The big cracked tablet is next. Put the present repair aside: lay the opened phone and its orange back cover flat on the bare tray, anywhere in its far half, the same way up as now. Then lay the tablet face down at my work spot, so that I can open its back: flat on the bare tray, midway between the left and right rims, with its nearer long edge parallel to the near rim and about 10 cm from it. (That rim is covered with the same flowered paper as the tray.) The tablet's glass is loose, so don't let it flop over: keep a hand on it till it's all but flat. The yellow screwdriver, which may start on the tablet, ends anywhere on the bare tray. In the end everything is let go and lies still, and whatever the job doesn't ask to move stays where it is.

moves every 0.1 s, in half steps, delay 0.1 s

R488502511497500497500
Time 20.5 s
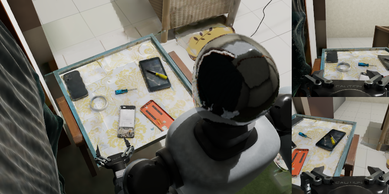C558 R581770435444559559572499570101e637737305 L466771374467527590594498535101e524718229

R476504519495500496500
R441512521494500492500e591476572
R416526514490500490500e682400637
R386548484481494485500
R373566468475496480500e639402785
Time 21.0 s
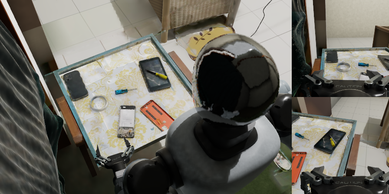C558 R570772441448563557573499568101e653732323 L466771374467527590594498535101e524718229

R360578452473498476500e566444826
R357586444472498472500e486504820
R362590438473498467500e418540798
R368592443475498464500e366564763
R373586447478496464500e336576715
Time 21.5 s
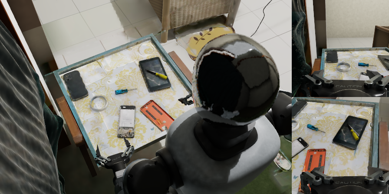C558 R540785433455578545574505567101e661729374 L466771374467527590594498535101e524718229

R372578451480496468500e317582668
R386558463486494476500e339566614
R414538479491496485500
R456530490494500492500
R469524490495500496500e462498531
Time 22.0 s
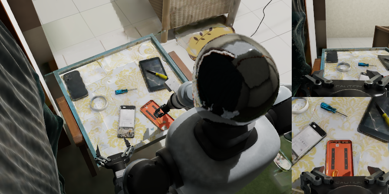C558 R516800423471590532574500567101e629744403 L466771374467527590594498535101e524718229

R490514497e483486530
R496502502
hold
hold
hold
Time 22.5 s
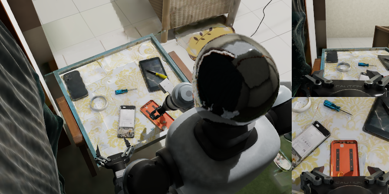C558 R514802423472591531574500567101e625743406 L466771374467527590594498535101e524718229

R501512498
R500522500
R501540498e502482520
R503550497e501476527
R505540504
R502528501
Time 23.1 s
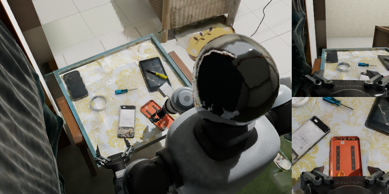C558 R514810422472591530574500567101e625741409 L466771374467527590594498535101e524718229

R500512500500498500469e497486516
R500506497498498499468e497486516
R502500504501500498476
R499500502500500500493
R500500500500500500494
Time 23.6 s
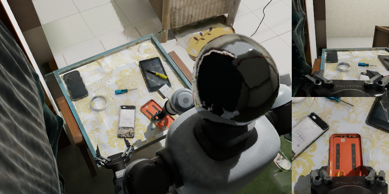C558 R514813422473591530574500568076e625739411 L466771374467527590594498535101e524718229

R500500500500500500494
R500500500500500500494
R500490500500500500504
R499480502
R494458511e493468533
R490442515e490456546
R493458515
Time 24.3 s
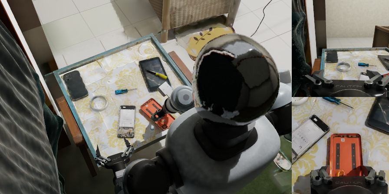C558 R513808423473592529574500567076e624737414 L466771374467527590594498535101e524718229

R495484506
hold
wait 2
R491496511
R484494523500504500500
R465490546502508501500e461480532
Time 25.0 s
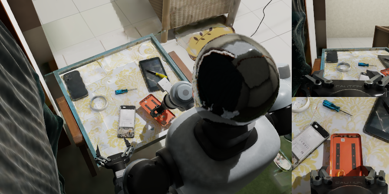C558 R512804425473592530574500567076e622733418 L466771374467527590594498535101e524718229

R451488566502510501500e447474542
R438484588503512500500
R429486599500516500500
R423486610500518500500
R424488614503518500500e412470534
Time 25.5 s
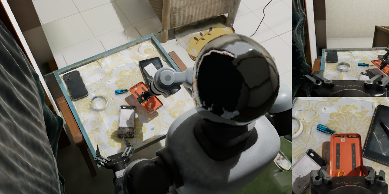C558 R498801443476592532580500560076e607730425 L466771374467527590594498535101e524718229

R424492611503518500500e408462533
R427494614501518498500
R427504611500518500500
R427508611500518500500
R437520601501516498500e399470500
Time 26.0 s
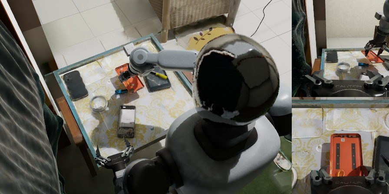C558 R478801469480591536588500548076e583724430 L466771374467527590594498535101e524718229

R444528594501514498500e400466496
R466542573501508498500
R478546555
R495544532
R499534514
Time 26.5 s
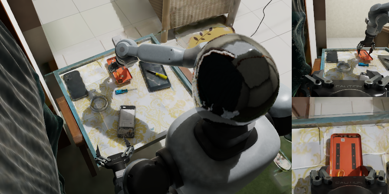C558 R466809486482591537591501542076e563720428 L466771374467527590594498535101e524718229

R501520506e487490500
R501510498e492488504
hold
hold
hold
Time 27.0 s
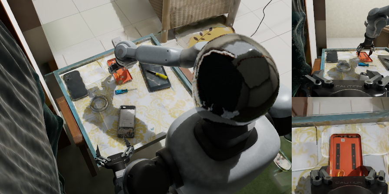C558 R466813487483591537591500541076e560719427 L466771374467527590594498535101e524718229

R497500500500500500514 L502504507498502499500
R498500499500500500511 L504510511497504500500
R501486498500500500508 L509516523494506501500e438520493
R507472498 L511528530493508499500e424530497
R529454496500490500460e552464535 L518534544491514498500
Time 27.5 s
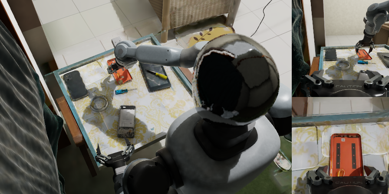C558 R466811487484591537591500541086e563718429 L467773378470530590595499532101e518722229

R547446490498480499460e578452546 L519544549488516498500
R582448485498468496460 L521548559487518500500
R597454471495462496479 L523556563484518500500
R616468469497460495490 L525558564484518497500
R614476465497458497500e624410522 L525558564484520497500
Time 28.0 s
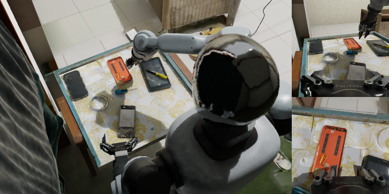C558 R485800484478593530580499561038e586707437 L472785392483541590598501518101e504737238

R619486463495458496500e608384516 L521554559486518499500
R627488472498460493500 L518552554487516500500
R617496472498464493500 L517548545487514500500
R608502472497466495500 L514542537488512498500
R586504477498472496500 L511534530491510498500e460522537
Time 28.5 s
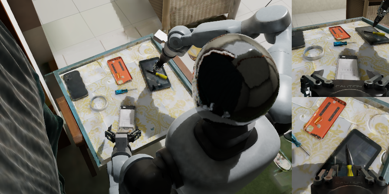C558 R514797476472594518553500585036e612686439 L477797406497552585600500504101e493751252

R572506484498480496500 L508530522493508499500e463516529
R545508486498486499500e515462494 L505524512494506501500
R534508494498490499500e498460499 L505520509496504499500
R517504498500494497500 L502512504
R506502502 L502504501
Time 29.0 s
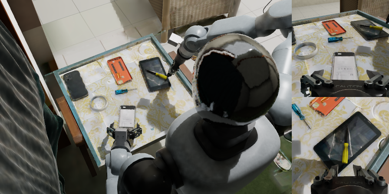C558 R528799472471595512540500592036e620677437 L478803410501556583600500498101e487755258

hold
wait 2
L501504511
L502508525
L502530533
L502548533
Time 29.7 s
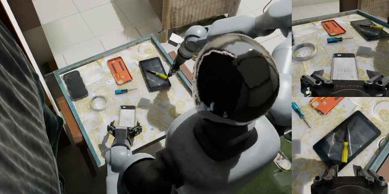C558 R528799472472595512540500592036e620677437 L479804414502556583600500498101e487757261

L500548518
L501536508
L500520503500500500460
L500506500500500500460e492498501
L500500500500500500469
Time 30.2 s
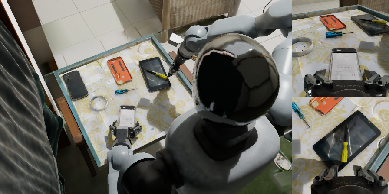C558 R528799472472595512540500592036e620677437 L479812417502556583600500498083e487759265

L500502500499500502488
L500502500500500500488
L500502500500500500488
L500492500
L498482499
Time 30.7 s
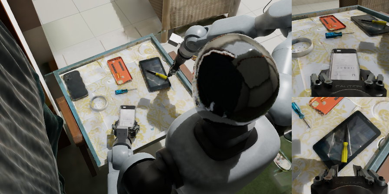C558 R528799472472595512540500592036e619677437 L479812417502556583600500498074e486759265

L496456505
L491434514
L493446515
L495472509
L499494502
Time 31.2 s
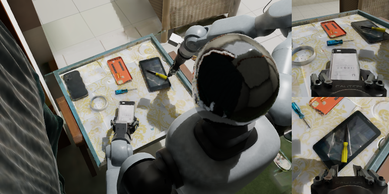C558 R528799472472595512540500592036e619677437 L478804418502557582600500498074e485759266

L499496502
L499494502
L499494502
L499496502
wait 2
L491498514500498500490
L483496527500494500490
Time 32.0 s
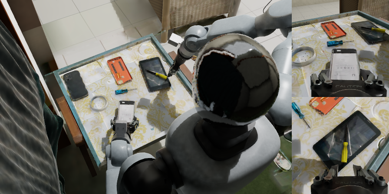C558 R528799472472595512540500592036e619677437 L478803419502556583600500498074e485760267

L468490554500488500490
L459490572500486500490
L447486596500482500490e493532600
L438492607500478500490e487528616
L437494614500478500490
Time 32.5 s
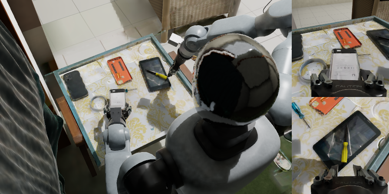C558 R528799472472595512540500592036e619677437 L466800436490556582599500511074e485766285

L438504613498478499490
L437510614498478499490
L433516613498478499490e477490626
L438528604498480499490e464480613
L444540594497482500490
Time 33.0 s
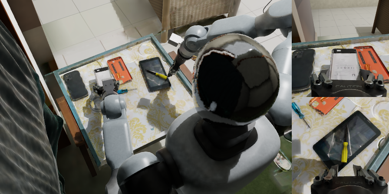C558 R528799472472595512540500592036e619677437 L449799465474555580595500531074e483768316

L464560569496490499490
L478564549e467476553
L485560521e458482525
L491546508
L500528500
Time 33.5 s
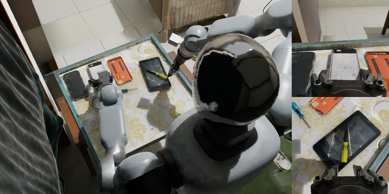C558 R528799472472595512540500592036e619677437 L441810479469556577593500537074e477763331

L503510500
L503502503
L503502503e492496501
L503502503
hold
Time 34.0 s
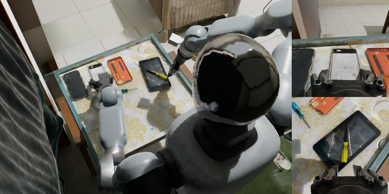C558 R528799472472595512540500592036e619677437 L441812479469556577593500537074e476762332

hold
hold
hold
R489500504500504500500 L503500500500500500514
R477500509 L501500498500500500510
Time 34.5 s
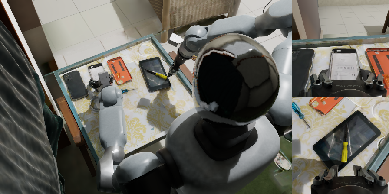C558 R528799473472595513540500592036e618677437 L441812479469556577593500537075e475762332

R456508516500508500500 L501488498500500500507
R444516524500514500500e425494519 L503474497e465490492
R455534517500510500500e426494517 L516452484501504498500e455492473
R480546518 L523434472502508501500
R501544508 L547436453503514503500
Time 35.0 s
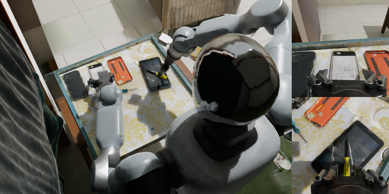C558 R517803476472595515547500588036e606677440 L442806477471557577593500536084e469761328

R503534500 L561446439504518501500e458498422
R500514500499500502472e475484502 L554466438503516500500e452492427
R500506497499498502472e472472503 L543474447503514503500
R503488503501498498481 L533488463502510501500
R503478503500500500495 L523496472500508500500
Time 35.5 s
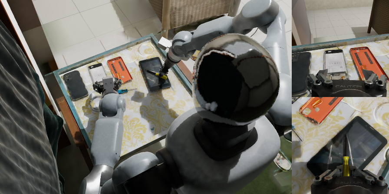C558 R517809477472595515546500589014e600676441 L453797463480555581597500524084e462761313

R498458499500500500494 L513496487e470484489
R501446498500500500494e502450494 L505500494e467482496
R496462499e495460496
R498486499
R502500494
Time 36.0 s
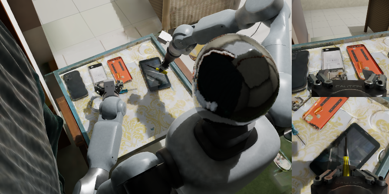C558 R517800478473595516546499589014e601669440 L455797461482555582598500522084e457758309

R499500494
hold
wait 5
R489498507500508500490
R477496512500514500490
R450494523500526500490
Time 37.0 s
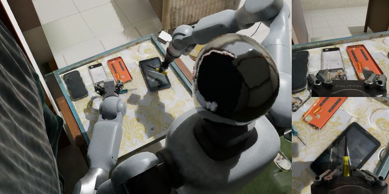C558 R516800478473595516550500587014e599669440 L455797461482555582598500522084e457758309

R432496532500536500490e424506505
R408500543500544500490e398520501
R402506556503552497490
R401518554503554500490
R405528549502550501490
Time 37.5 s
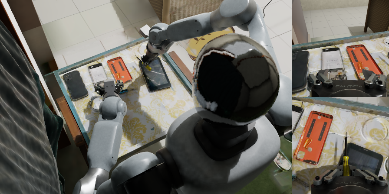C558 R496801487482595524579500561014e579676440 L455797461482555582598500522084e457758309

R433540541500536500490
R449544533503522500490e451594481
R479542522503510500490e483582489
R489540501497506503490
R497520500
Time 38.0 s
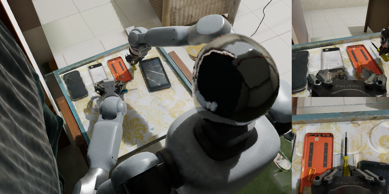C558 R483810494487595529591500542014e564693437 L455797461482555582598500522084e457758309

R496506499
hold
hold
hold
hold
hold
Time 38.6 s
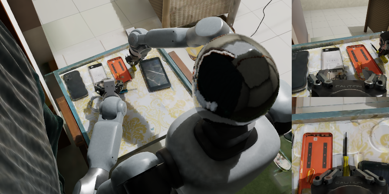C558 R483811494487595529591500541014e563695436 L455797461482555582598500522084e457758309

hold
hold
R500500500500500500515 L513502497500502500460
R498500499500500500515 L525502495500504500460
R500488500500500500512 L552504491500510500460
R502478501 L570504488503516500460e479488491
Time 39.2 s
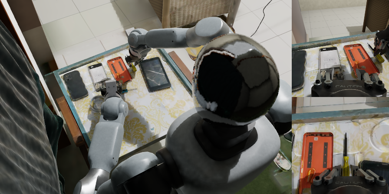C558 R482811494487595528591500541025e564695436 L459797460484555582598500519049e457758309

R509462505499490504500e540488515 L597506486503522500460e476486491
R516456508498482506500e559480520 L605508485502524501469
R527462512496470515540 L623506489503526500486
R527466512495456519540 L624510488503526500500
R552484519495452519536 L627514490501528498500e500500516
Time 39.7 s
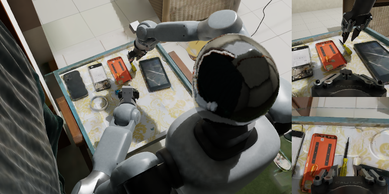C558 R485803495474594523581508558047e574691440 L484799457500553585600500500000e455757307

R552494522493452521517 L624516494501528498500e499498523
R552506519494458516507e523488503 L608516498503524500500
R549510525496464515500e500498500 L597520499500520500500
R539512522498468512500 L576522503500514500500
R532516524500476510500 L560520508500508500500
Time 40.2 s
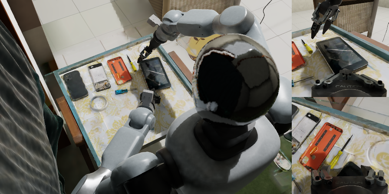C558 R494802498453588502549524584073e583688441 L512803455518552584598500479000e456758312

R518518512501484506500 L539522509
R514516511500490503500 L524518512
R505506507 L505510509
R505504507 L502506504e495496509
R503500503
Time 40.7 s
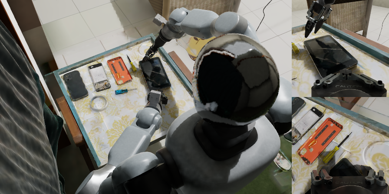C558 R497805500449586496538527589073e580693440 L519807457520552583597500477000e460760315

hold
L497502500
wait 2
Le523514485
Le548526473
Le562532468
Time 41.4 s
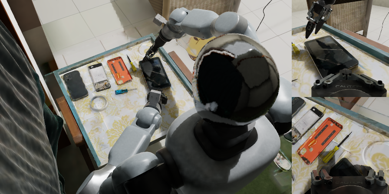C558 R497805500449586496538527589073e580693440 L519807457520552583597501476000e462760315

Le564530470
L496502499e572528469
L495506496e582530466
L493508496e589528467
L491508495e592524470
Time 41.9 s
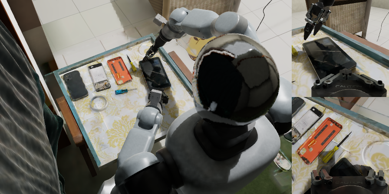C558 R498805500449586496538527589073e580693440 L520806458521551584597500476000e475766309

L489510494
L492510494
L494508495
L499506494
L498504496
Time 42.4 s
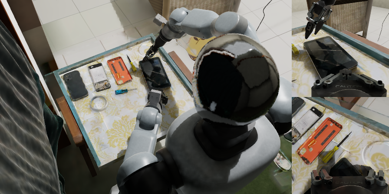C558 R498805500449586496538526589073e580693440 L519807457520552583597500477000e483768307

hold
hold
hold
hold
hold
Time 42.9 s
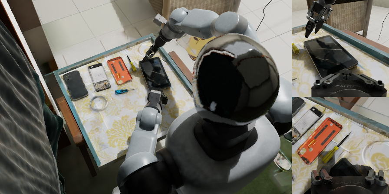C558 R498805500449586496538526589073e580694440 L519807457520552583597500477000e485769306

hold
R502514501 L503512503
R506526502 L503526505
R507530495 L502530504
R504524493 L500526503e469494513
R503512487 L497512513e459492521
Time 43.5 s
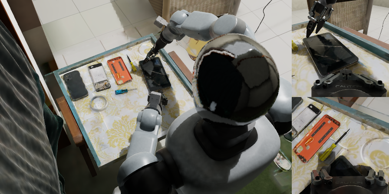C558 R499808500449586496538526589073e580696440 L520810458520552583597499477000e486769307

R504506480 L489510517
R509500474499502502500 L489504507
R510498469497506503500 L488504495
R516500461495510506494 L482502480502496501500e465492486
R520502457494512508494 L476500470e458490476
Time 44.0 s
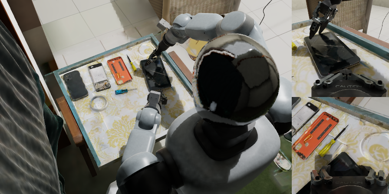C558 R502809498448585500542525587074e588693441 L519812459520552583597499477000e480768308

R526504449494516508490 L472500462
R530504442491520508493 L470500457500496503500
R533504434490520510490 L467500455
R534504430492522509493 L464500455500496500500e467486458
R534506424492522509490 L462498458500496500500e466484459
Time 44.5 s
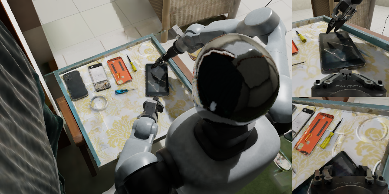C558 R511808491442581510556531577061e607689440 L513812448518552584598500480000e473765299

R530504419491522511493 L466500459499496502500
R525504417491522511491 L466498462
R523504413491520511494 L462498464502496501500
R518504409491520511493e569520469 L460498467
R517504407491522511495e565526465 L464500468500496500500
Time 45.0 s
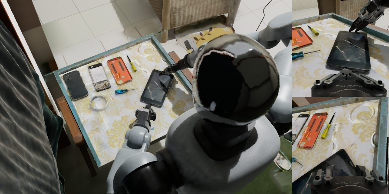C558 R521808479439576522569538561050e626689434 L504812438515552584598500483000e468762289

R508504405493522512493 L460500473
R505502406493522512495 L462498474500496500500
R496500404491520511494 L457498480
R492500406491520511495 L460498483501496498500e473480483
R480498408493520512500 L455498489
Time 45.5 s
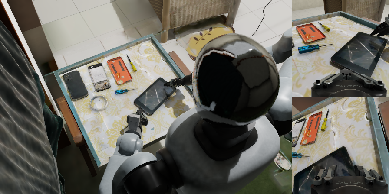C558 R526808462440572535578546542043e637693427 L493812432511552585599500486000e463758282

R474498412493520512500e503540490 L458498491500498500500
R467496421493518512500e495544493 L457498498
R464496427494516511500 L462500502500498500500
R464496440495512509500 L469500506
R464496447495508509500 L475498505
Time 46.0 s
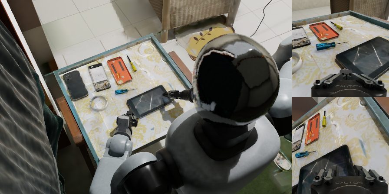C558 R523808448443568545582552524041e637701426 L482812431509552585599501489000e458755280

R468496461496504507500 L486498504501500498500
R473494467498500506500e498530490 L492498504
R485494480e514524483 L499498502
R494494485 L497498500
R503496497 L473498501501502498514
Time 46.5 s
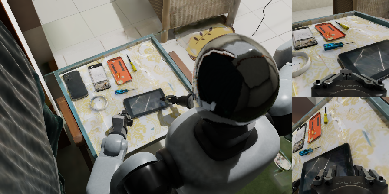C558 R521809442443567547581555519041e637707425 L477812432508552585600500490000e457754280

R510498503 L447496505500500500512
R507500504 L451500503500498503538
R503502503e510508490 L479502501499498502530
Re506510492 L497504497500500500521
L498502499500500500505
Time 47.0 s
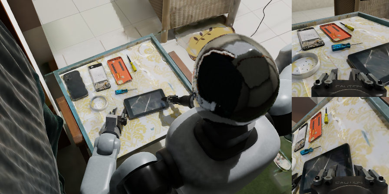C558 R522808442441567546580556520040e639707423 L471811432509551585599500490036e454752280

L497504497
L497504497
L496502499
hold
hold
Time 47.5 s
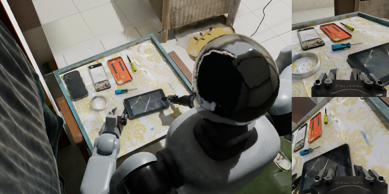C558 R522808442441567546580556520040e640707422 L471811432509552585599500490039e454752280

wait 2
R496502515503490497500 L501500496500488500500
R491504529504480495500 L500502490500478500500
R496500530505488497500 L515500491500486497500
R503502515 L510500498
R492504494 L510500503
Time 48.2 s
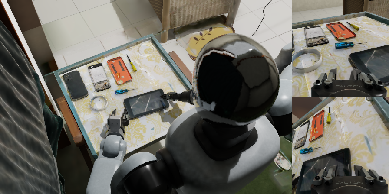C558 R521809446439567542579554528040e640705423 L470812431500552586600500500039e458754279

R484502492 L519500505
R476502482 L529500509
R472500480e487524500 L535500511
R473492476e495520496 L532500508
R476484472 L536500506
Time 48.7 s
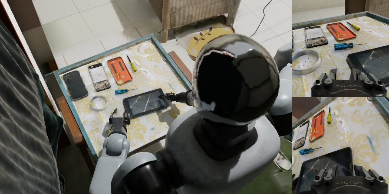C558 R519809446441567545581552527040e638707424 L472811432497552585600502502038e460756280

R474472471496494505500 L534502502501504496500
R472458474498494506500 L533502501501506496500
R467442478499494507500 L530504499499506494500
R462434479499494507500 L528504497499504494500
R457426480499494507500 L527504496499504494500
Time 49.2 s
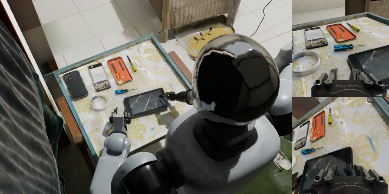C558 R519805445443569544582551526042e639706423 L472811433497551586600502502037e460756280

R451420478501494508500 L525504495498504496500
R443414474501494508500e500498500 L525504495498504496500
R440414472499492507500e496502502 L525504495499506494500
R434414467498492509500 L524502493499506494500
R432416463498492509500 L524502493499506494500
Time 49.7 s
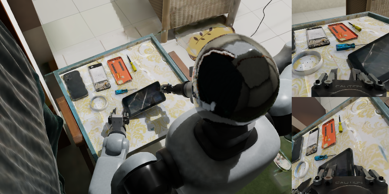C558 R514789445443569545582551525042e639704424 L470811432497552585600503502036e460756280

R425418459499492507500 L522500495501504496500
R420424455498492506500 L519500495501504496500
R416432451498492506500 L519500495499504494500
R416442451497492503500e433526528 L518500494499506494500
R417458450496492502500e424532526 L515500494501506496500
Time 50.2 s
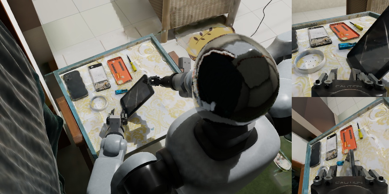C558 R498770441441566546580553527042e629704429 L468812431497552585600502502036e459755279

R420468452494494501500 L509500495
R428484459496496499500 L507486485
R431492464 L508472475
R444502470 L506446461503492500500
R452506476e438526503 L501426452504482501500
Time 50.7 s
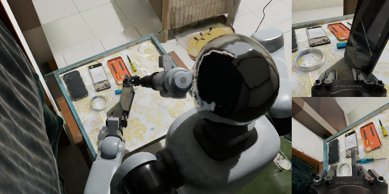C558 R479761433438565543578556529040e610709435 L469808427499552585600501501038e458752274

R470510483e456526500 L519408443507478498500
R479512488 L523394441508476499500
R494514492 L539400452508478499500
R501514496 L548406470508480499500
R507514498 L554432490507484498500e539522503
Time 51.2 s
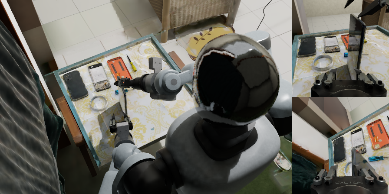C558 R471760430437565543578556529039e601712436 L472788413480548585598501522038e466750262

R507514498 L554450503506488499500e535528521
R507514498 L542470512503492500500
R507514498 L533482514503494497500
R507514498 L515490510
R507514498 L507498504e493500505
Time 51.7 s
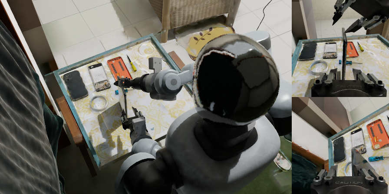C558 R471760430438565543578556529039e601712436 L482779414472546584595500531038e474755265

R507514498 Le487498503
R507514498
R507514498
R507514498
R507514498
R507514498
R507514498
R507514498
R507514498
R507514498
R507514498
R507514498 L493506512500496500500
R508514496 L485512524500492500500
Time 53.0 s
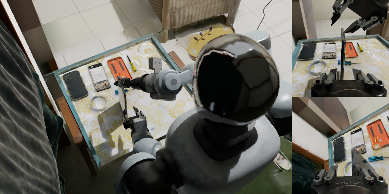C558 R471760430438565543578556529039e601712436 L482779414472546584595500532038e474756266

R507514498 L484520539
R507514498 L484526544e484516544
R507514498 L488522534e476508535
R507514498 L492514519
R508514496 L498508506500502500461
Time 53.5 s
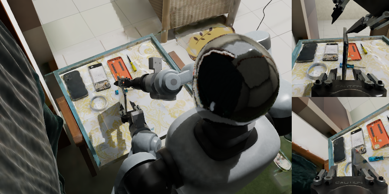C558 R471760430438565543578556529039e601712436 L478783423469546584594500535038e473760274

R507514498 L500502503500502500461
R507514498 L498502499500500500472
R507514495 L504502501500500500490
R507514495 L504502501500500500490
R508514496 L504502501498500499490
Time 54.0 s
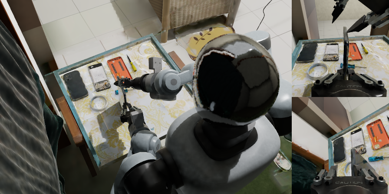C558 R471760430438565543578556529039e601712436 L477784423469545584594501534010e472760275

R510486498 L504502501
R513460497
R540430505 L503488500500500497490
R562412512 L503472500e482496509
R599448524 L505456504503494484490e496504515
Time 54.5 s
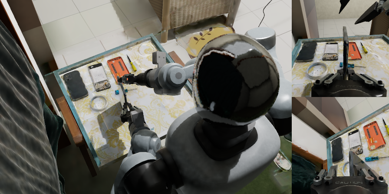C558 R478753431440568542580554527039e607708435 L478784423470547583594499534010e473760276

R620486531 L502442507507486472490
R619518535e651490436 L504450511509480461490
R598526532e627492431 L506470508508478452490e546520517
R576526527 L506486505507476451490e538514513
R564522526 L505486504508476452490
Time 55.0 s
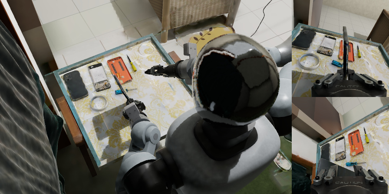C558 R505753440439567542579554528039e639702424 L482778424476554581583468546010e481764279

R542512519 L509492502508476450490
R528510513 L506500499506474448490e539508503
R510504503 L504504501505474450490e524504502
L504508501505476453490
L506516499507476451490
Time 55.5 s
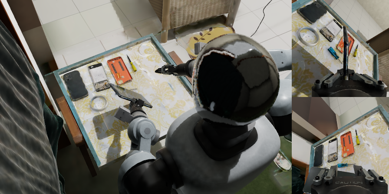C558 R513756443439567543579554528039e650698417 L487779425487559579548434558010e491766280

L507524498506476448490e520498485
L506528499505476450490e504496485
L504534498504478451490
L506536499504478454490
L502536501504480457490e504496485
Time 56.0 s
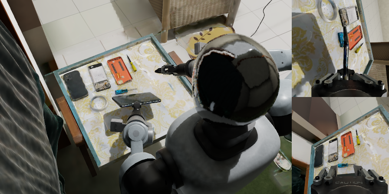C558 R513756443439567542579554528039e650698417 L491786425499559581500419559010e499765277

L502530501504484464490e477496487
L497530500500486474490
L500518503502490481490
L499514502501494486490e469496493
L496504502501496493490e458496494
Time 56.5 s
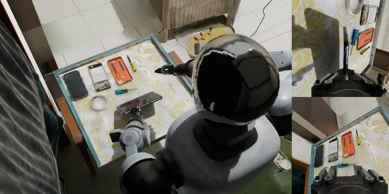C558 R513756443439567542579555528039e650698417 L493794425505556582469422555010e501765275

L494498501
L500494503
L496492502
L496494502
L496494502
L497494503
L499494502
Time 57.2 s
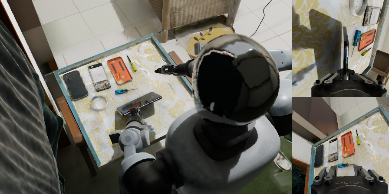C558 R513756443439567542579555528039e650698417 L492795425505556582467423555010e496764274

L497496500
hold
hold
hold
hold
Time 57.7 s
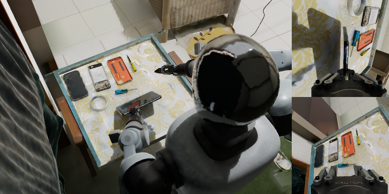C558 R513756443439567542579555528039e650698417 L492794425505556583468423554010e496764274

L502506501499500502490
L503514503499498504490
L504518501e473498498
L506520499e464496496
L501514498498500499518
L503508500498500499518
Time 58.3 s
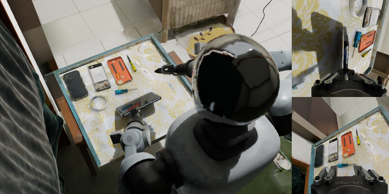C558 R513756443439567542579555528039e650698417 L492796426503556583469422554011e492764274

L503504500500500500515
L503504500500500500505
L501506498
L503508497
L503506497
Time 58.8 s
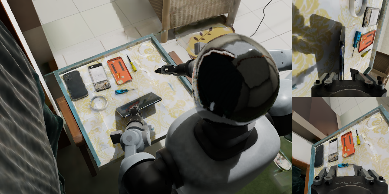C558 R513756443439567542579555528039e650698417 L492796426503556583468422554027e492764273

L505516491
L508526484
L509538479
L507540482e483490483
L506538484e480492486
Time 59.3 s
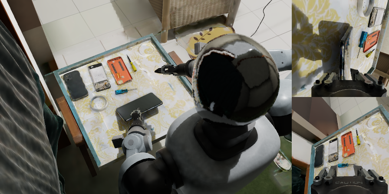C558 R513756443439567542579555528039e650698417 L493802423503556583468422554028e493763271

L504536485
L504528485
L501522486
L501510486
L501504486
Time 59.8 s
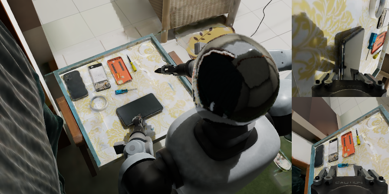C558 R513756443439567542579555528039e650698417 L495808420503556583468422554028e491761267

L500500484e486490486
L498498483e484490484
L501494483
L504494483
L500496490
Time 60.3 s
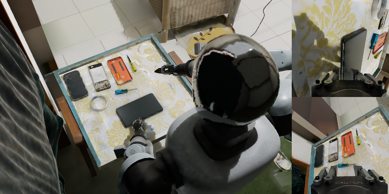C558 R513756443439567542579555528039e650698417 L495808416503556583468422554028e490759264

L498498496
L496498499
L496500499
L497500497
L497500497
L491478492
L483454489
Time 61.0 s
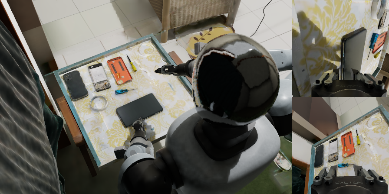C558 R513756443439567542579555528039e650698417 L495807415503556582468422554028e489758262

L469430485500500500522
L461422481502500501522
L460428483502500501516
L466442485
L474460491
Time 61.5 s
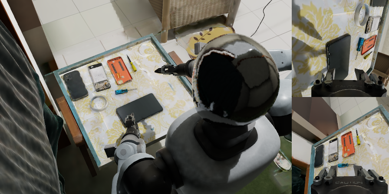C558 R513756443439567542579555528039e650698417 L487792410504557582468423555049e484754258

L482474493
L494490495
L498496499
hold
hold
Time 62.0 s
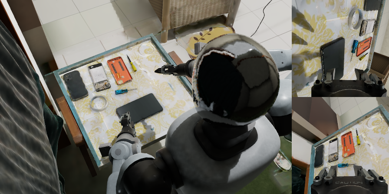C558 R513756443439567542579555528039e650698417 L484788409503557582468423555049e482753257

hold
hold
hold
hold
hold
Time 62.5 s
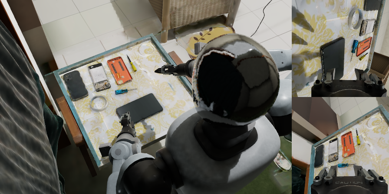C558 R513756443439567542579555528039e650698417 L484788409503557582468423555049e482753257

hold
hold
hold
hold
hold
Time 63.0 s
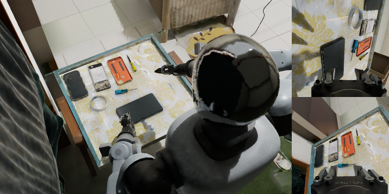C558 R513756443439567542579555528039e650698417 L484788409503557582468423555049e482753257

done
